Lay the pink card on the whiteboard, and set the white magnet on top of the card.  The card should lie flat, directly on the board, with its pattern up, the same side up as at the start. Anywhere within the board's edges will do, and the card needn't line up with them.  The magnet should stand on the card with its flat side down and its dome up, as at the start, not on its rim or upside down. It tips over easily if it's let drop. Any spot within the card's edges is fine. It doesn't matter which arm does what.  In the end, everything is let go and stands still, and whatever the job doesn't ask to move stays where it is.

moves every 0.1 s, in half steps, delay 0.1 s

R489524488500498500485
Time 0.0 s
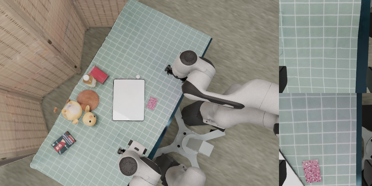C580 R552792321502600500585498448085e653706263 L490790216500600499587500450085e592707155

R477548478500496500485
R466574466500496500488
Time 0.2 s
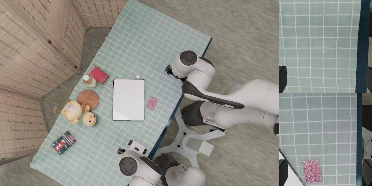C580 R552792321501600500586499448077e653706263 L490790216500600499587500450085e592707155

R460592456497496499500
R458600452497496499500
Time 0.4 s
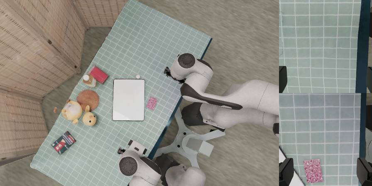C580 R550796320501600501587500450070e652705264 L490790216500600499587500450085e592707155

R458600452
R456600453497496499500
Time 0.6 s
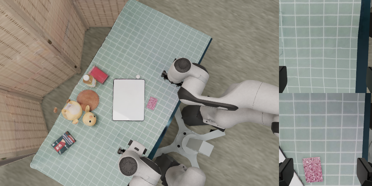C580 R547802317501600501587500451070e648704266 L490790216500600499587500450085e592707155

R456598453
R456598453497496499500
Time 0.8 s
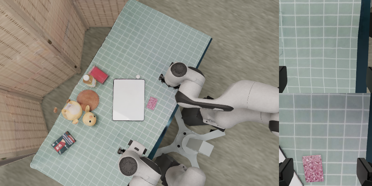C580 R544809314501600501588500453070e644702268 L490790216500600499587500450085e592707155

R458598452
R458598452497496499500
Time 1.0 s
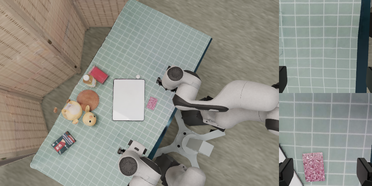C580 R541815311501600501589500454070e639700271 L490790216500600499587500450085e592707155

R458598452
R458600452497496499500
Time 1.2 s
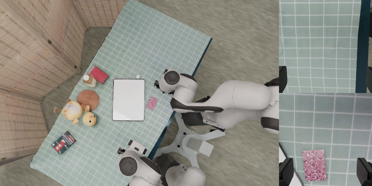C580 R538821308501600502590500455070e633699273 L490790216500600499587500450085e592707155

R459600454
R458600452497496499500
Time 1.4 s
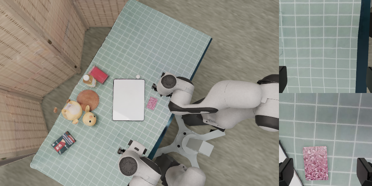C580 R535827305500600502590501457070e627698276 L490790216500600499587500450085e592707155

R459596454
R462588459
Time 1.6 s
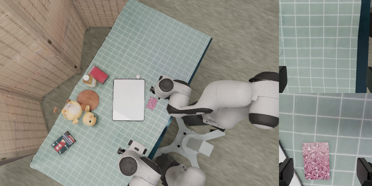C580 R532833302500600502591501458070e620698278 L490790216500600499587500450085e592707155

R464574467496498497500
R466562475
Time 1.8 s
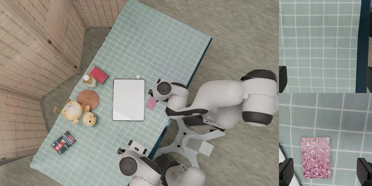C580 R530839299500600501591500458070e613699280 L490790216500600499587500450085e592707155

R469554480
R472546481500498500500
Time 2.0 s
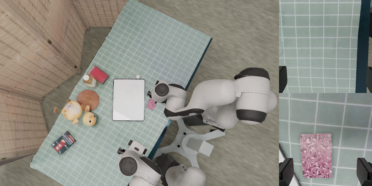C580 R529843297500600500591500459070e608699282 L490790216500600499587500450085e592707155

R477540483
R480536484
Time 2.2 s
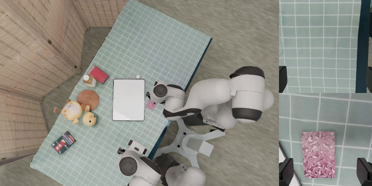C580 R527845296500600500591500459070e604700283 L490790216500600499587500450085e592707155

R482532484
R483530486500498500500
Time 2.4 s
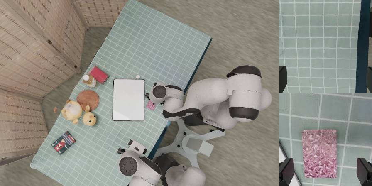C580 R526847296500600500591500460070e602701284 L490790216500600499587500450085e592707155

R483528486
R485528485
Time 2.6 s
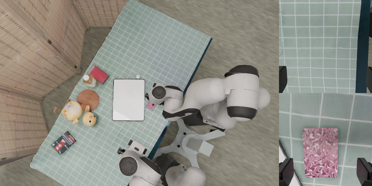C580 R526849295500600500592500460070e600701285 L490790216500600499587500450085e592707155

R487522489
R490518490
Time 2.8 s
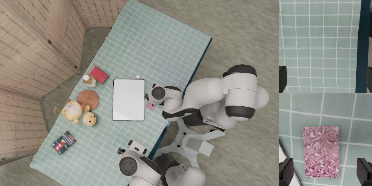C580 R525850295500600500592500460070e599702285 L490790216500600499587500450085e592707155

R492514493
R492512493
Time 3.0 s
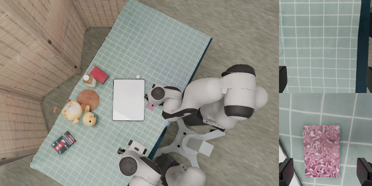C580 R525850294500600500592500460070e598702286 L490790216500600499587500450085e592707155

R493512495
R493512495
R494512494
R494512494
R494512494
R494512494
R494512494
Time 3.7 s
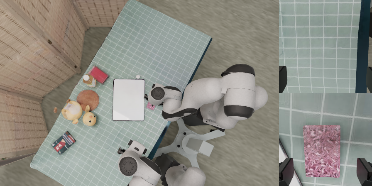C580 R525850294500600500592500460070e598702286 L490790216500600499587500450085e592707155

R494510494
R495508496
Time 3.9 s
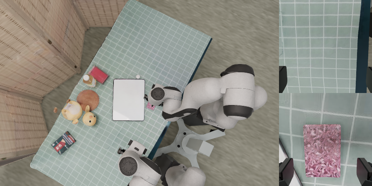C580 R524851294500600500592500460070e597702286 L490790216500600499587500450085e592707155

R497504499
hold
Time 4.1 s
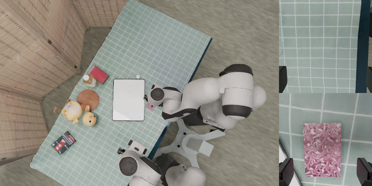C580 R524852293500600500592500460070e596703286 L490790216500600499587500450085e592707155

hold
hold
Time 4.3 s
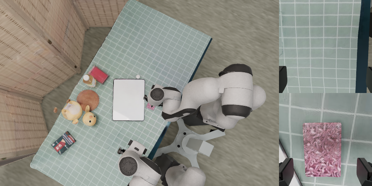C580 R524852293500600500592500460070e596703287 L490790216500600499587500450085e592707155

hold
R499512512502498499500
R501526518502496499500
R501540518
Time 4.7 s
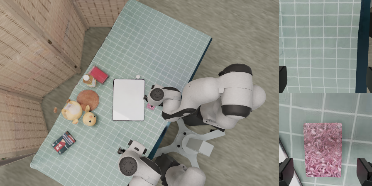C580 R524852294500600501592500461070e595703287 L490790216500600499587500450085e592707155

R500548513
R499546507
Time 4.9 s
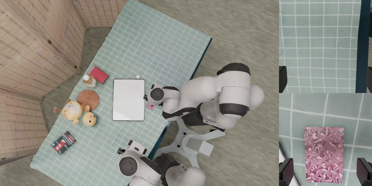C580 R524855295500600501592500462070e593704288 L490790216500600499587500450085e592707155

R497538504
R496530502
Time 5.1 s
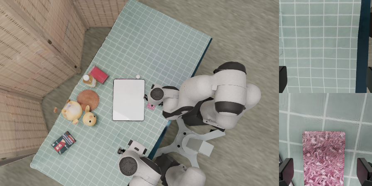C580 R524858295501600501593500462070e590705290 L490790216500600499587500450085e592707155

R496524502
R496522502
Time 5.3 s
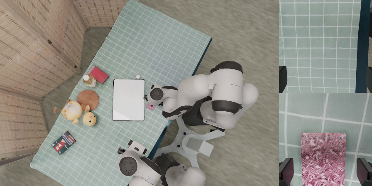C580 R524860295501600501593500462070e588707291 L490790216500600499587500450085e592707155

R496518502
R496518502
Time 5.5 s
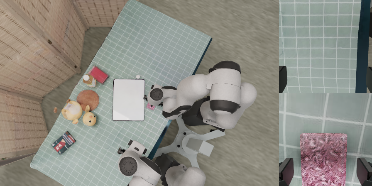C580 R524862295501600501593500462070e586707291 L490790216500600499587500450085e592707155

R497516504
R497512504
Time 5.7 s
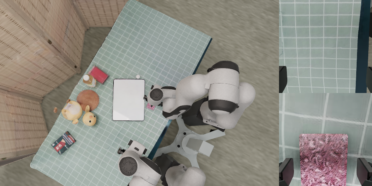C580 R524863295501600501593500462070e585708291 L490790216500600499587500450085e592707155

R497508504
R497504504
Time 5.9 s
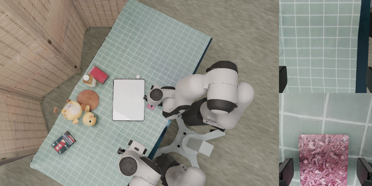C580 R524864295501600501593499462070e584709292 L490790216500600499587500450085e592707155

R497500504
hold
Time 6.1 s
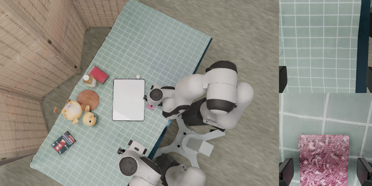C580 R524864295501600501593499462070e584709292 L490790216500600499587500450085e592707155

hold
hold
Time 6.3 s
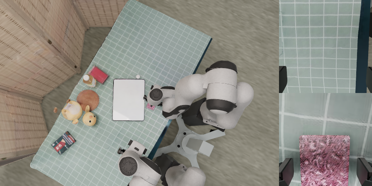C580 R524864295501600501592499462070e584709292 L490790216500600499587500450085e592707155

hold
R501500502500500500460
R500500500500500500460
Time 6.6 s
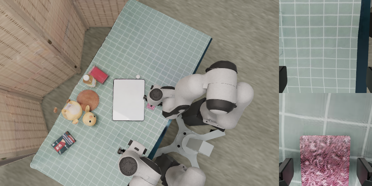C580 R524864296501600501592500462068e584709292 L490790216500600499587500450085e592707155

R500500500500500500460
R500500500500500500460
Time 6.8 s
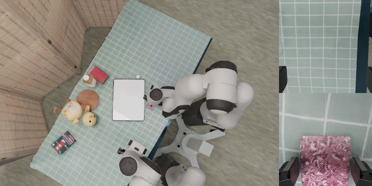C580 R524864296501600501592500462054e584709292 L490790216500600499587500450085e592707155

R502502499499500498460
R503502501499500498460
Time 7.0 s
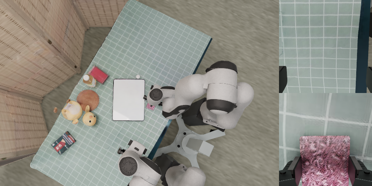C580 R524864295501600501592500462050e584709292 L490790216500600499587500450085e592707155

R503502501499500498460
hold
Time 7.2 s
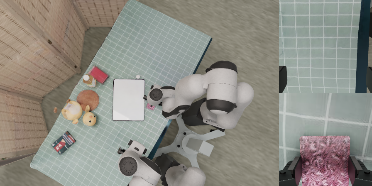C580 R524864295501600501592500462050e584709292 L490790216500600499587500450085e592707155

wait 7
R501474502
R499448503
R475424513
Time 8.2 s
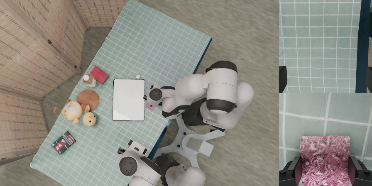C580 R524864295502600500592499462050e584709292 L490790216500600499587500450085e592707155

R451406522
R429418532
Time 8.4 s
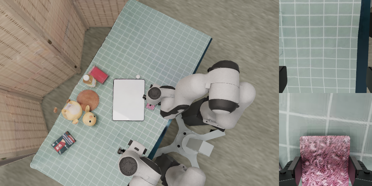C580 R522860296503600500592497461050e586707291 L490790216500600499587500450085e592707155

R417440536
R415466537
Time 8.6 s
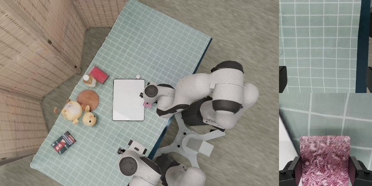C580 R516855299502600500592498461050e589706291 L490790216500600499587500450085e592707155

R413484536
R409496538
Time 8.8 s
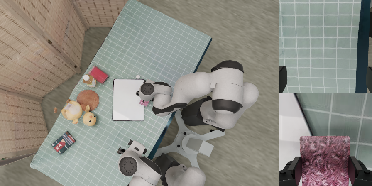C580 R510852301501600501592499461050e588707291 L490790216500600499587500450085e592707155

R407502539
R408512541
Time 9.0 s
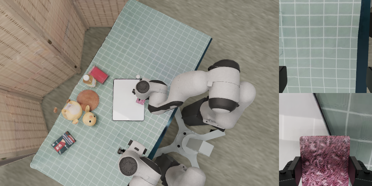C580 R504851304501600500592499461050e585708293 L490790216500600499587500450085e592707155

R414518538
R423520535
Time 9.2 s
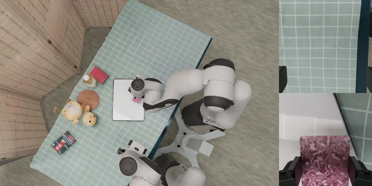C580 R498852306501600500592499461050e581711295 L490790216500600499587500450085e592707155

R442528527
R459530520
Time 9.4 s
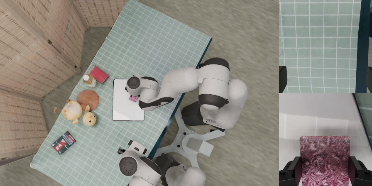C580 R493854308501600499592498460050e577714297 L490790216500600499587500450085e592707155

R471528513
R478518510505496502490
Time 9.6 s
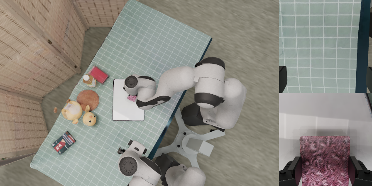C580 R491857310502600498592498460050e574717298 L490790216500600499587500450085e592707155

R481510508504496503490
R483506507505496504490
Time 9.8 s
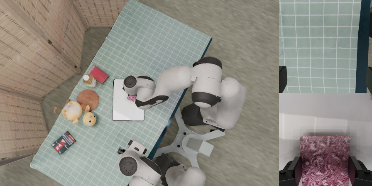C580 R490860310503600498592497460050e572719299 L490790216500600499587500450085e592707155

R485506506505496504490
R485500506506496506490
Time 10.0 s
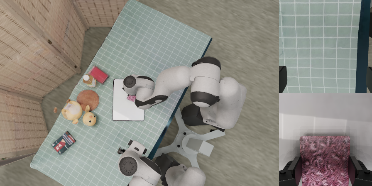C580 R490861310503600498592496460050e571719300 L490790216500600499587500450085e592707155

R485500506506496506490
R485502506506496506490
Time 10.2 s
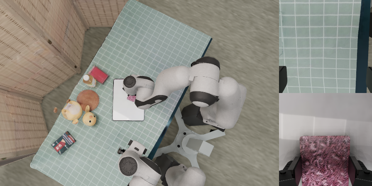C580 R490862310503600498592496460050e570720300 L490790216500600499587500450085e592707155

R485502506506496506490
R485504506506496506490
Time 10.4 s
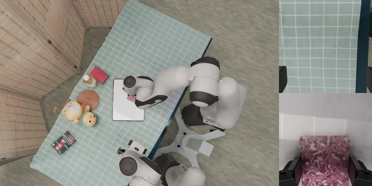C580 R490863310503600498592496460050e570720300 L490790216500600499587500450085e592707155

R485504506506496506490
R485504506506496506490
R485504506506496506490
R485504506506496506490
R485504506506496506490
R485504506506496506490
R500500500500500500490
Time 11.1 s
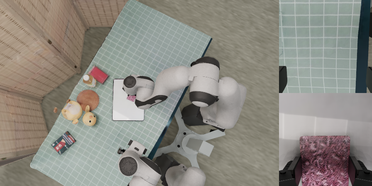C580 R490863310503600498592497461050e570720300 L490790216500600499587500450085e592707155

hold
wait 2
R500500500500500500522
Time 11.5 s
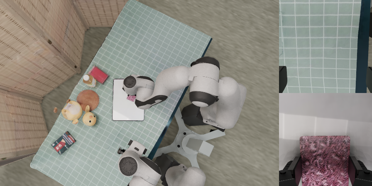C580 R490863310502600498592497461050e570720300 L490790216500600499587500450085e592707155

R500498500500500500522
R500498500500500500522
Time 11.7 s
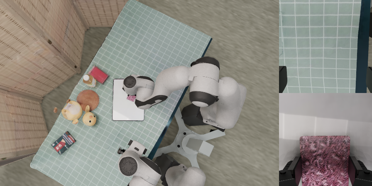C580 R490863310503600498592497461053e570720300 L490790216500600499587500450085e592707155

R500494500500500500516
R496468502500500500508
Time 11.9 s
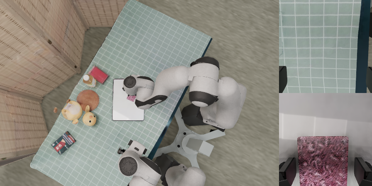C580 R490864310503600498592496461068e570721300 L490790216500600499587500450085e592707155

R495440503
R502416521501490502500
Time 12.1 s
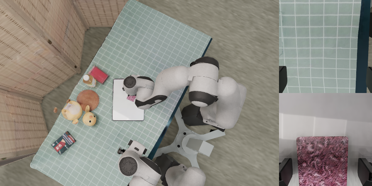C580 R490863310503600498592496461072e570720300 L490790216500600499587500450085e592707155

R513394541501480502500
R525404564501474502484
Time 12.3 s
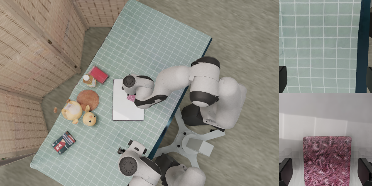C580 R489860312503600499593497463072e571719300 L490790216500600499587500450085e592707155

R536422578501470502484
R538446570501474502487
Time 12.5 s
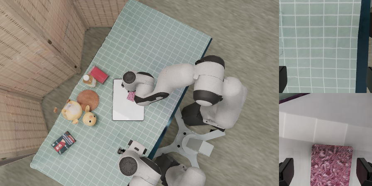C580 R489854318502600500595498470065e575717301 L490790216500600499587500450085e592707155

R542468566498474501500
R542480557498474501500
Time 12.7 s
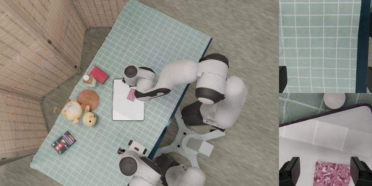C580 R491852325501600500597499476056e577716303 L490790216500600499587500450085e592707155

R538484550500476500500
R531484536500480500500
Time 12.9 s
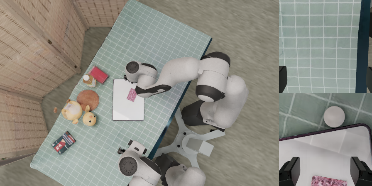C580 R494852330502600500598498482056e578715305 L490790216500600499587500450085e592707155

R524484528501482502500
R520484524501484502500
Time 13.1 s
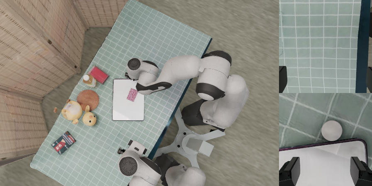C580 R495852334502600500599498486056e579715306 L490790216500600499587500450085e592707155

R518486520501486502500
R517486518501488502500
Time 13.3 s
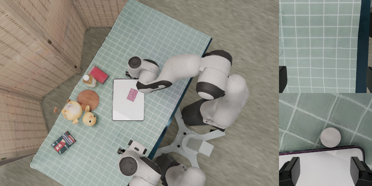C580 R496852336502600500599498490056e579715307 L490790216500600499587500450085e592707155

R515486515501490502500
R512488514501492502500
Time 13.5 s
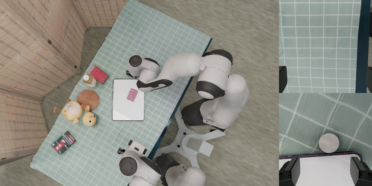C580 R497852338502600500600498492056e580715307 L490790216500600499587500450085e592707155

R511488512501492502500
R509488513501492502500
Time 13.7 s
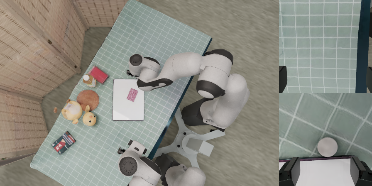C580 R498852340502600500600498494056e580716308 L490790216500600499587500450085e592707155

R508488511501492502500
R506488506501494502500
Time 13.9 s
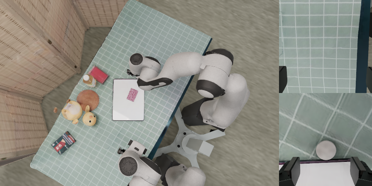C580 R498852341502600500600498495056e580716308 L490790216500600499587500450085e592707155

R503488501
R502486499
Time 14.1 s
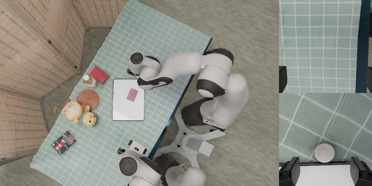C580 R499852342502600500600498496056e580716309 L490790216500600499587500450085e592707155

R501486497
R501486497
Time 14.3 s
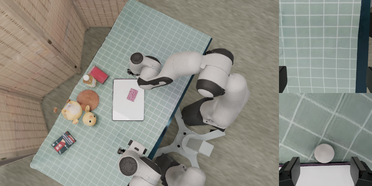C580 R499852342502600500600498496056e580716309 L490790216500600499587500450085e592707155

R501486497
R501486497
R501486497
R502486499
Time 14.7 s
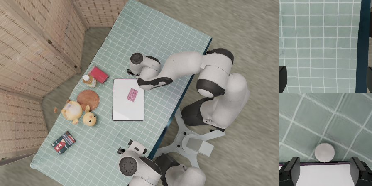C580 R499852341502600500600498497056e580716309 L490790216500600499587500450085e592707155

R503488501
R504490500
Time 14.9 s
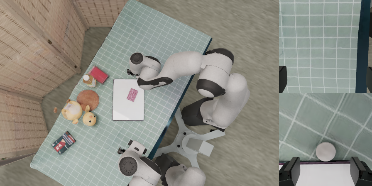C580 R498852341501600500600499497056e581715309 L490790216500600499587500450085e592707155

R506494499
R508498498
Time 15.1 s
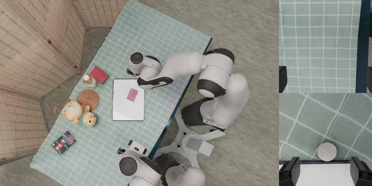C580 R498851342501600500600499497056e581715308 L490790216500600499587500450085e592707155

R508500498
R510500497
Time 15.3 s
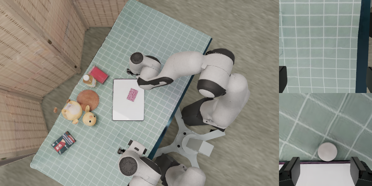C580 R498851342501600500600499497056e581715308 L490790216500600499587500450085e592707155

R508500498
R506498499
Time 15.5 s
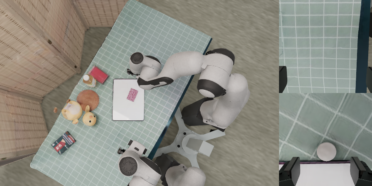C580 R498851341501600500600499497056e581715308 L490790216500600499587500450085e592707155

R506498499
R505498497
R505500497
R505500497
R504500500
R504500500
R504500500
R504500500
R503512501
R502524504
R501538502
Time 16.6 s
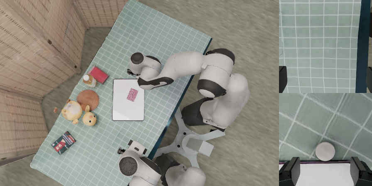C580 R499851341501600500600499497056e581715308 L490790216500600499587500450085e592707155

R499546503
R497552504
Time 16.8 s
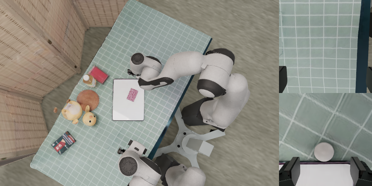C580 R499852341501600500600499498056e581715309 L490790216500600499587500450085e592707155

R496546505
R494542506
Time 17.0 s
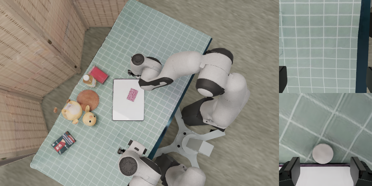C580 R500855341501600500600499498056e580716310 L490790216500600499587500450085e592707155

R492536507
R492532507
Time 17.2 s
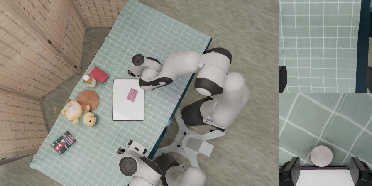C580 R500857341501600500600499499056e579717310 L490790216500600499587500450085e592707155

R489530506
R489530506
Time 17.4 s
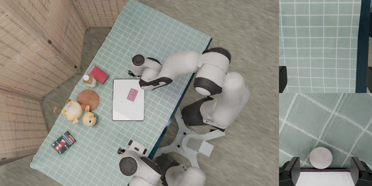C580 R500859341501600500600499499056e578718311 L490790216500600499587500450085e592707155

R489530506
R489526506
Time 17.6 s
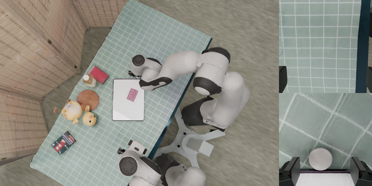C580 R500860341501600500600499499056e578719311 L490790216500600499587500450085e592707155

R488522507
R488518507
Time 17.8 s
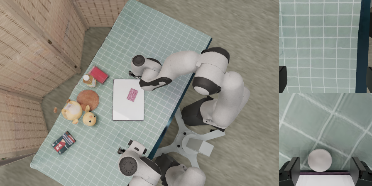C580 R500861341501600499600499499056e577719312 L490790216500600499587500450085e592707155

R488514507
R488514507
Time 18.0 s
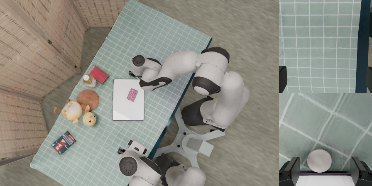C580 R500861341501600500600499499056e577719312 L490790216500600499587500450085e592707155

R488514507
R488514507
R488514507
R487512505
R488510504
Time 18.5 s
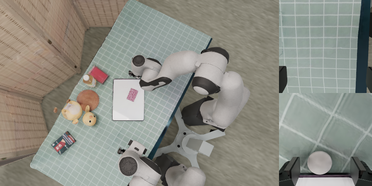C580 R500862341501600500600499498056e577720312 L490790216500600499587500450085e592707155

R489506501
R494504501
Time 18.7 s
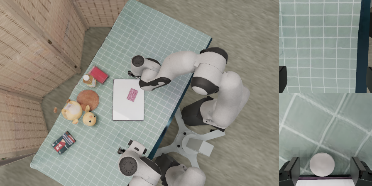C580 R500863341501600500600499498056e576720312 L490790216500600499587500450085e592707155

R495500503
R496500502
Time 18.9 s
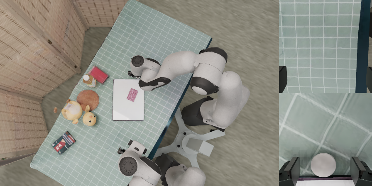C580 R499863342501600500600499498056e576721312 L490790216500600499587500450085e592707155

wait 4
R498500501500500500460
R498500501500500500460
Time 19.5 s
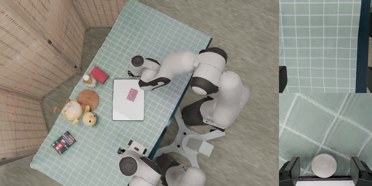C580 R499863342501600500600499497054e576721312 L490790216500600499587500450085e592707155

R498500501500500500460
R500500500500500500460
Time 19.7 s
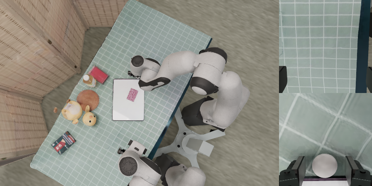C580 R499863342501600500600499497040e576721312 L490790216500600499587500450085e592707155

R500500500500500500464
R500500500500500500473
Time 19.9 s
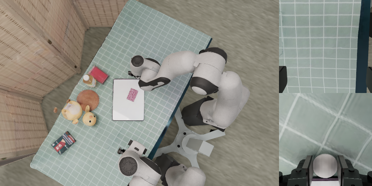C580 R499863342501600500600499497026e575721312 L490790216500600499587500450085e592707155

R500500500500500500474
R500500500500500500474
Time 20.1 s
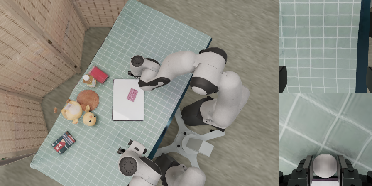C580 R499863342501600500600499497026e576721312 L490790216500600499587500450085e592707155

R500500500500500500474
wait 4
R500476500
R501450497
R496428475
R494408451
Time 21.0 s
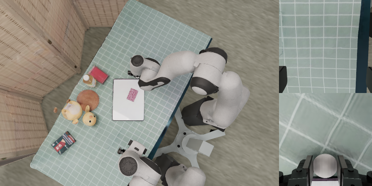C580 R498861342500600501600500497026e576720311 L490790216500600499587500450085e592707155

R491420421
R491442400
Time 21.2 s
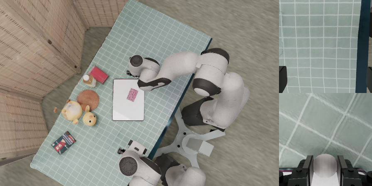C580 R495856340499600502600501498026e577718309 L490790216500600499587500450085e592707155

R499464398
R503482396495502496490
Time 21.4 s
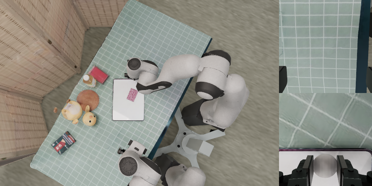C580 R492852334499600502600501498026e578716306 L490790216500600499587500450085e592707155

R505490400495502496490
R505490409495502496490
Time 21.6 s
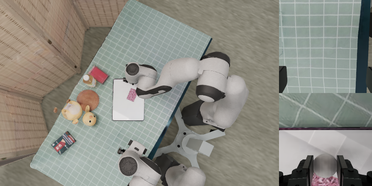C580 R490851326499600502600501498026e578715304 L490790216500600499587500450085e592707155

R504498411
R505506420
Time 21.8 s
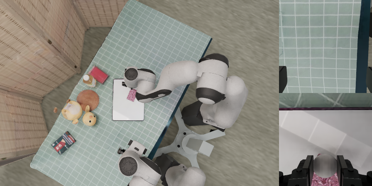C580 R489852320499600501600501498026e577715302 L490790216500600499587500450085e592707155

R507510433
R510522451
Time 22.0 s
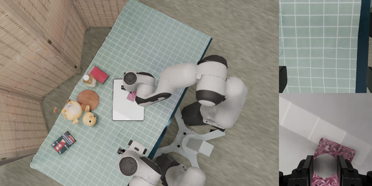C580 R488852314499600501600501498026e576716300 L490790216500600499587500450085e592707155

R511530469
R511534483
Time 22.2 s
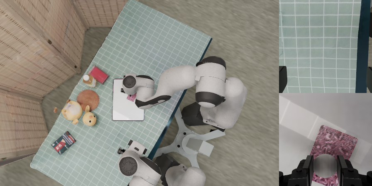C580 R488853310500600501600500498026e575716299 L490790216500600499587500450085e592707155

R510528490
R509524495
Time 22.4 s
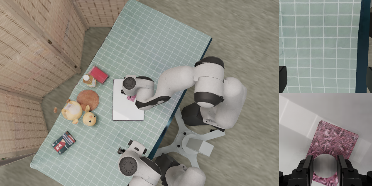C580 R488856309500600500600500498026e574717299 L490790216500600499587500450085e592707155

R508520498
R506516499
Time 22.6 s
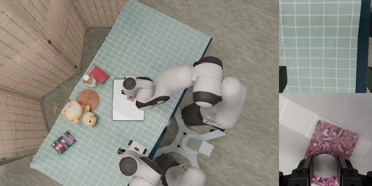C580 R488858308501600500600499498026e573718300 L490790216500600499587500450085e592707155

R506516499
R504514498
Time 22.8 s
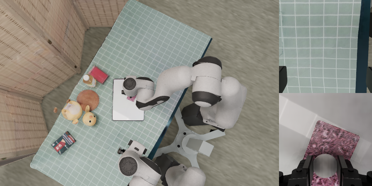C580 R489859308501600500600499498026e572719300 L490790216500600499587500450085e592707155

R504514498
R504512498
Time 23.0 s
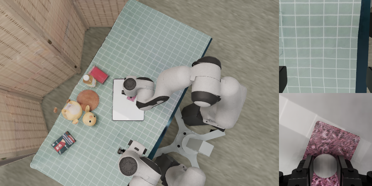C580 R489860308501600500600499498026e572719300 L490790216500600499587500450085e592707155

R502506499
R502506499
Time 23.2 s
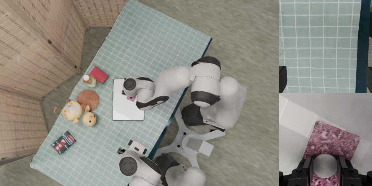C580 R489861308501600500600499498026e571719300 L490790216500600499587500450085e592707155

R502506499
R502506499
R502506499
R502506499
R502506499
R502506499
R502506499500500500534
R502504499500500500534
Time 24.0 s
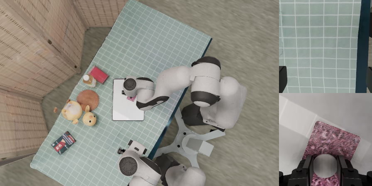C580 R489861308501600500600499498026e571719300 L490790216500600499587500450085e592707155

R502504499500500500534
R502502499500500500526
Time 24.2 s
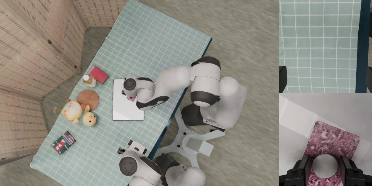C580 R489861308501600500600499498037e571719300 L490790216500600499587500450085e592707155

R502478499500500500518
R502456499500500500510
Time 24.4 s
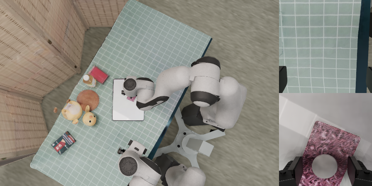C580 R489861308501600500600499498054e571719300 L490790216500600499587500450085e592707155

R506416503
R516382505
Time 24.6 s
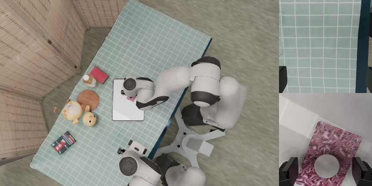C580 R488860309500600501600500498060e572719300 L490790216500600499587500450085e592707155

R535358510
R552348517
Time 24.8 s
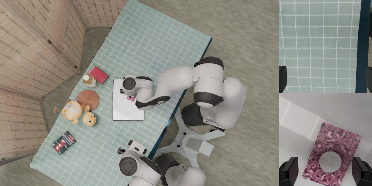C580 R487853310499600502600501497060e575716298 L490790216500600499587500450085e592707155

R555388513
R555434504
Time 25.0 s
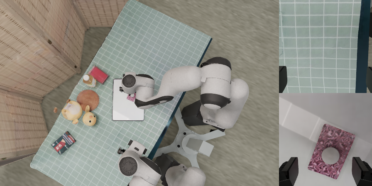C580 R487842312499600502600501496060e581712296 L490790216500600499587500450085e592707155

R546474493495498496500
R540496485494498494500
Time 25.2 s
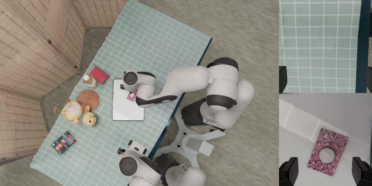C580 R489837313498600503600502496060e585709295 L490790216500600499587500450085e592707155

R534500484493498495500
R529498487494498497500
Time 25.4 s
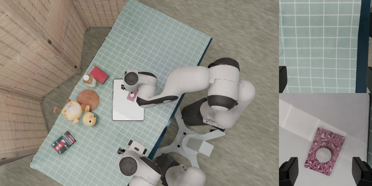C580 R490837313499600503600501496060e586708295 L490790216500600499587500450085e592707155

R526494488494498497500
R524494489494498497500
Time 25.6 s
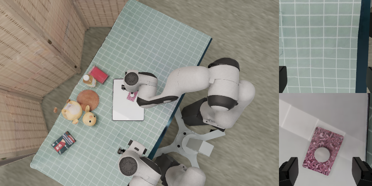C580 R491837313499600503600501496060e586708295 L490790216500600499587500450085e592707155

R524492489494498497500
R524492489494498497500
R524492489494498497500
R524492489494498497500
R524492489494498497500
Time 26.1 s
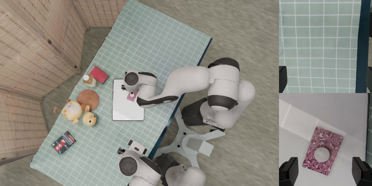C580 R491837312500600503600501496060e586708295 L490790216500600499587500450085e592707155

R521492493
R519492497
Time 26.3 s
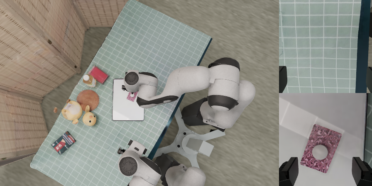C580 R492837312500600501600500497060e586708295 L490790216500600499587500450085e592707155

R512494498
R508496498
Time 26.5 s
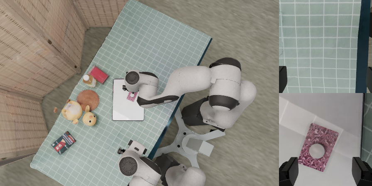C580 R493837312501600500600499497060e587708295 L490790216500600499587500450085e592707155

R505498497
R504498498
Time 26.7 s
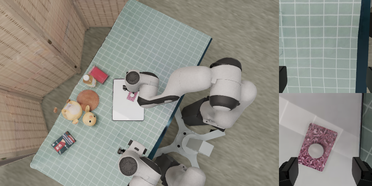C580 R493837312501600500600499497060e587707294 L490790216500600499587500450085e592707155

hold
hold
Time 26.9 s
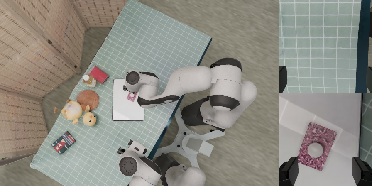C580 R493837311501600500600499497060e587707294 L490790216500600499587500450085e592707155

hold
hold
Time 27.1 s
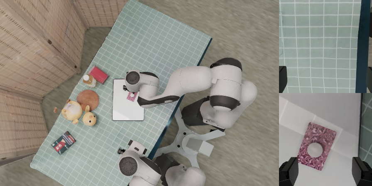C580 R493836311501600500600499497060e587707294 L490790216500600499587500450085e592707155

hold
hold
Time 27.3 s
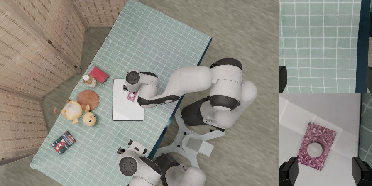C580 R494836311501600500600499497060e588707294 L490790216500600499587500450085e592707155

hold
hold
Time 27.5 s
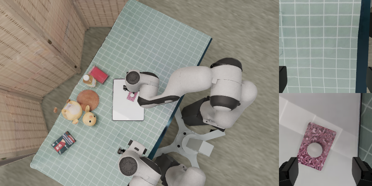C580 R494836311501600500600499497060e588707294 L490790216500600499587500450085e592707155

hold
hold
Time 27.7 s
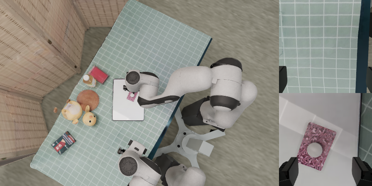C580 R494836311501600500600499497060e588707294 L490790216500600499587500450085e592707155

hold
hold
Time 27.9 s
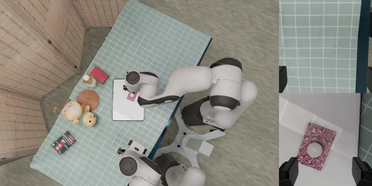C580 R494836311501600500600499497060e588707294 L490790216500600499587500450085e592707155

done
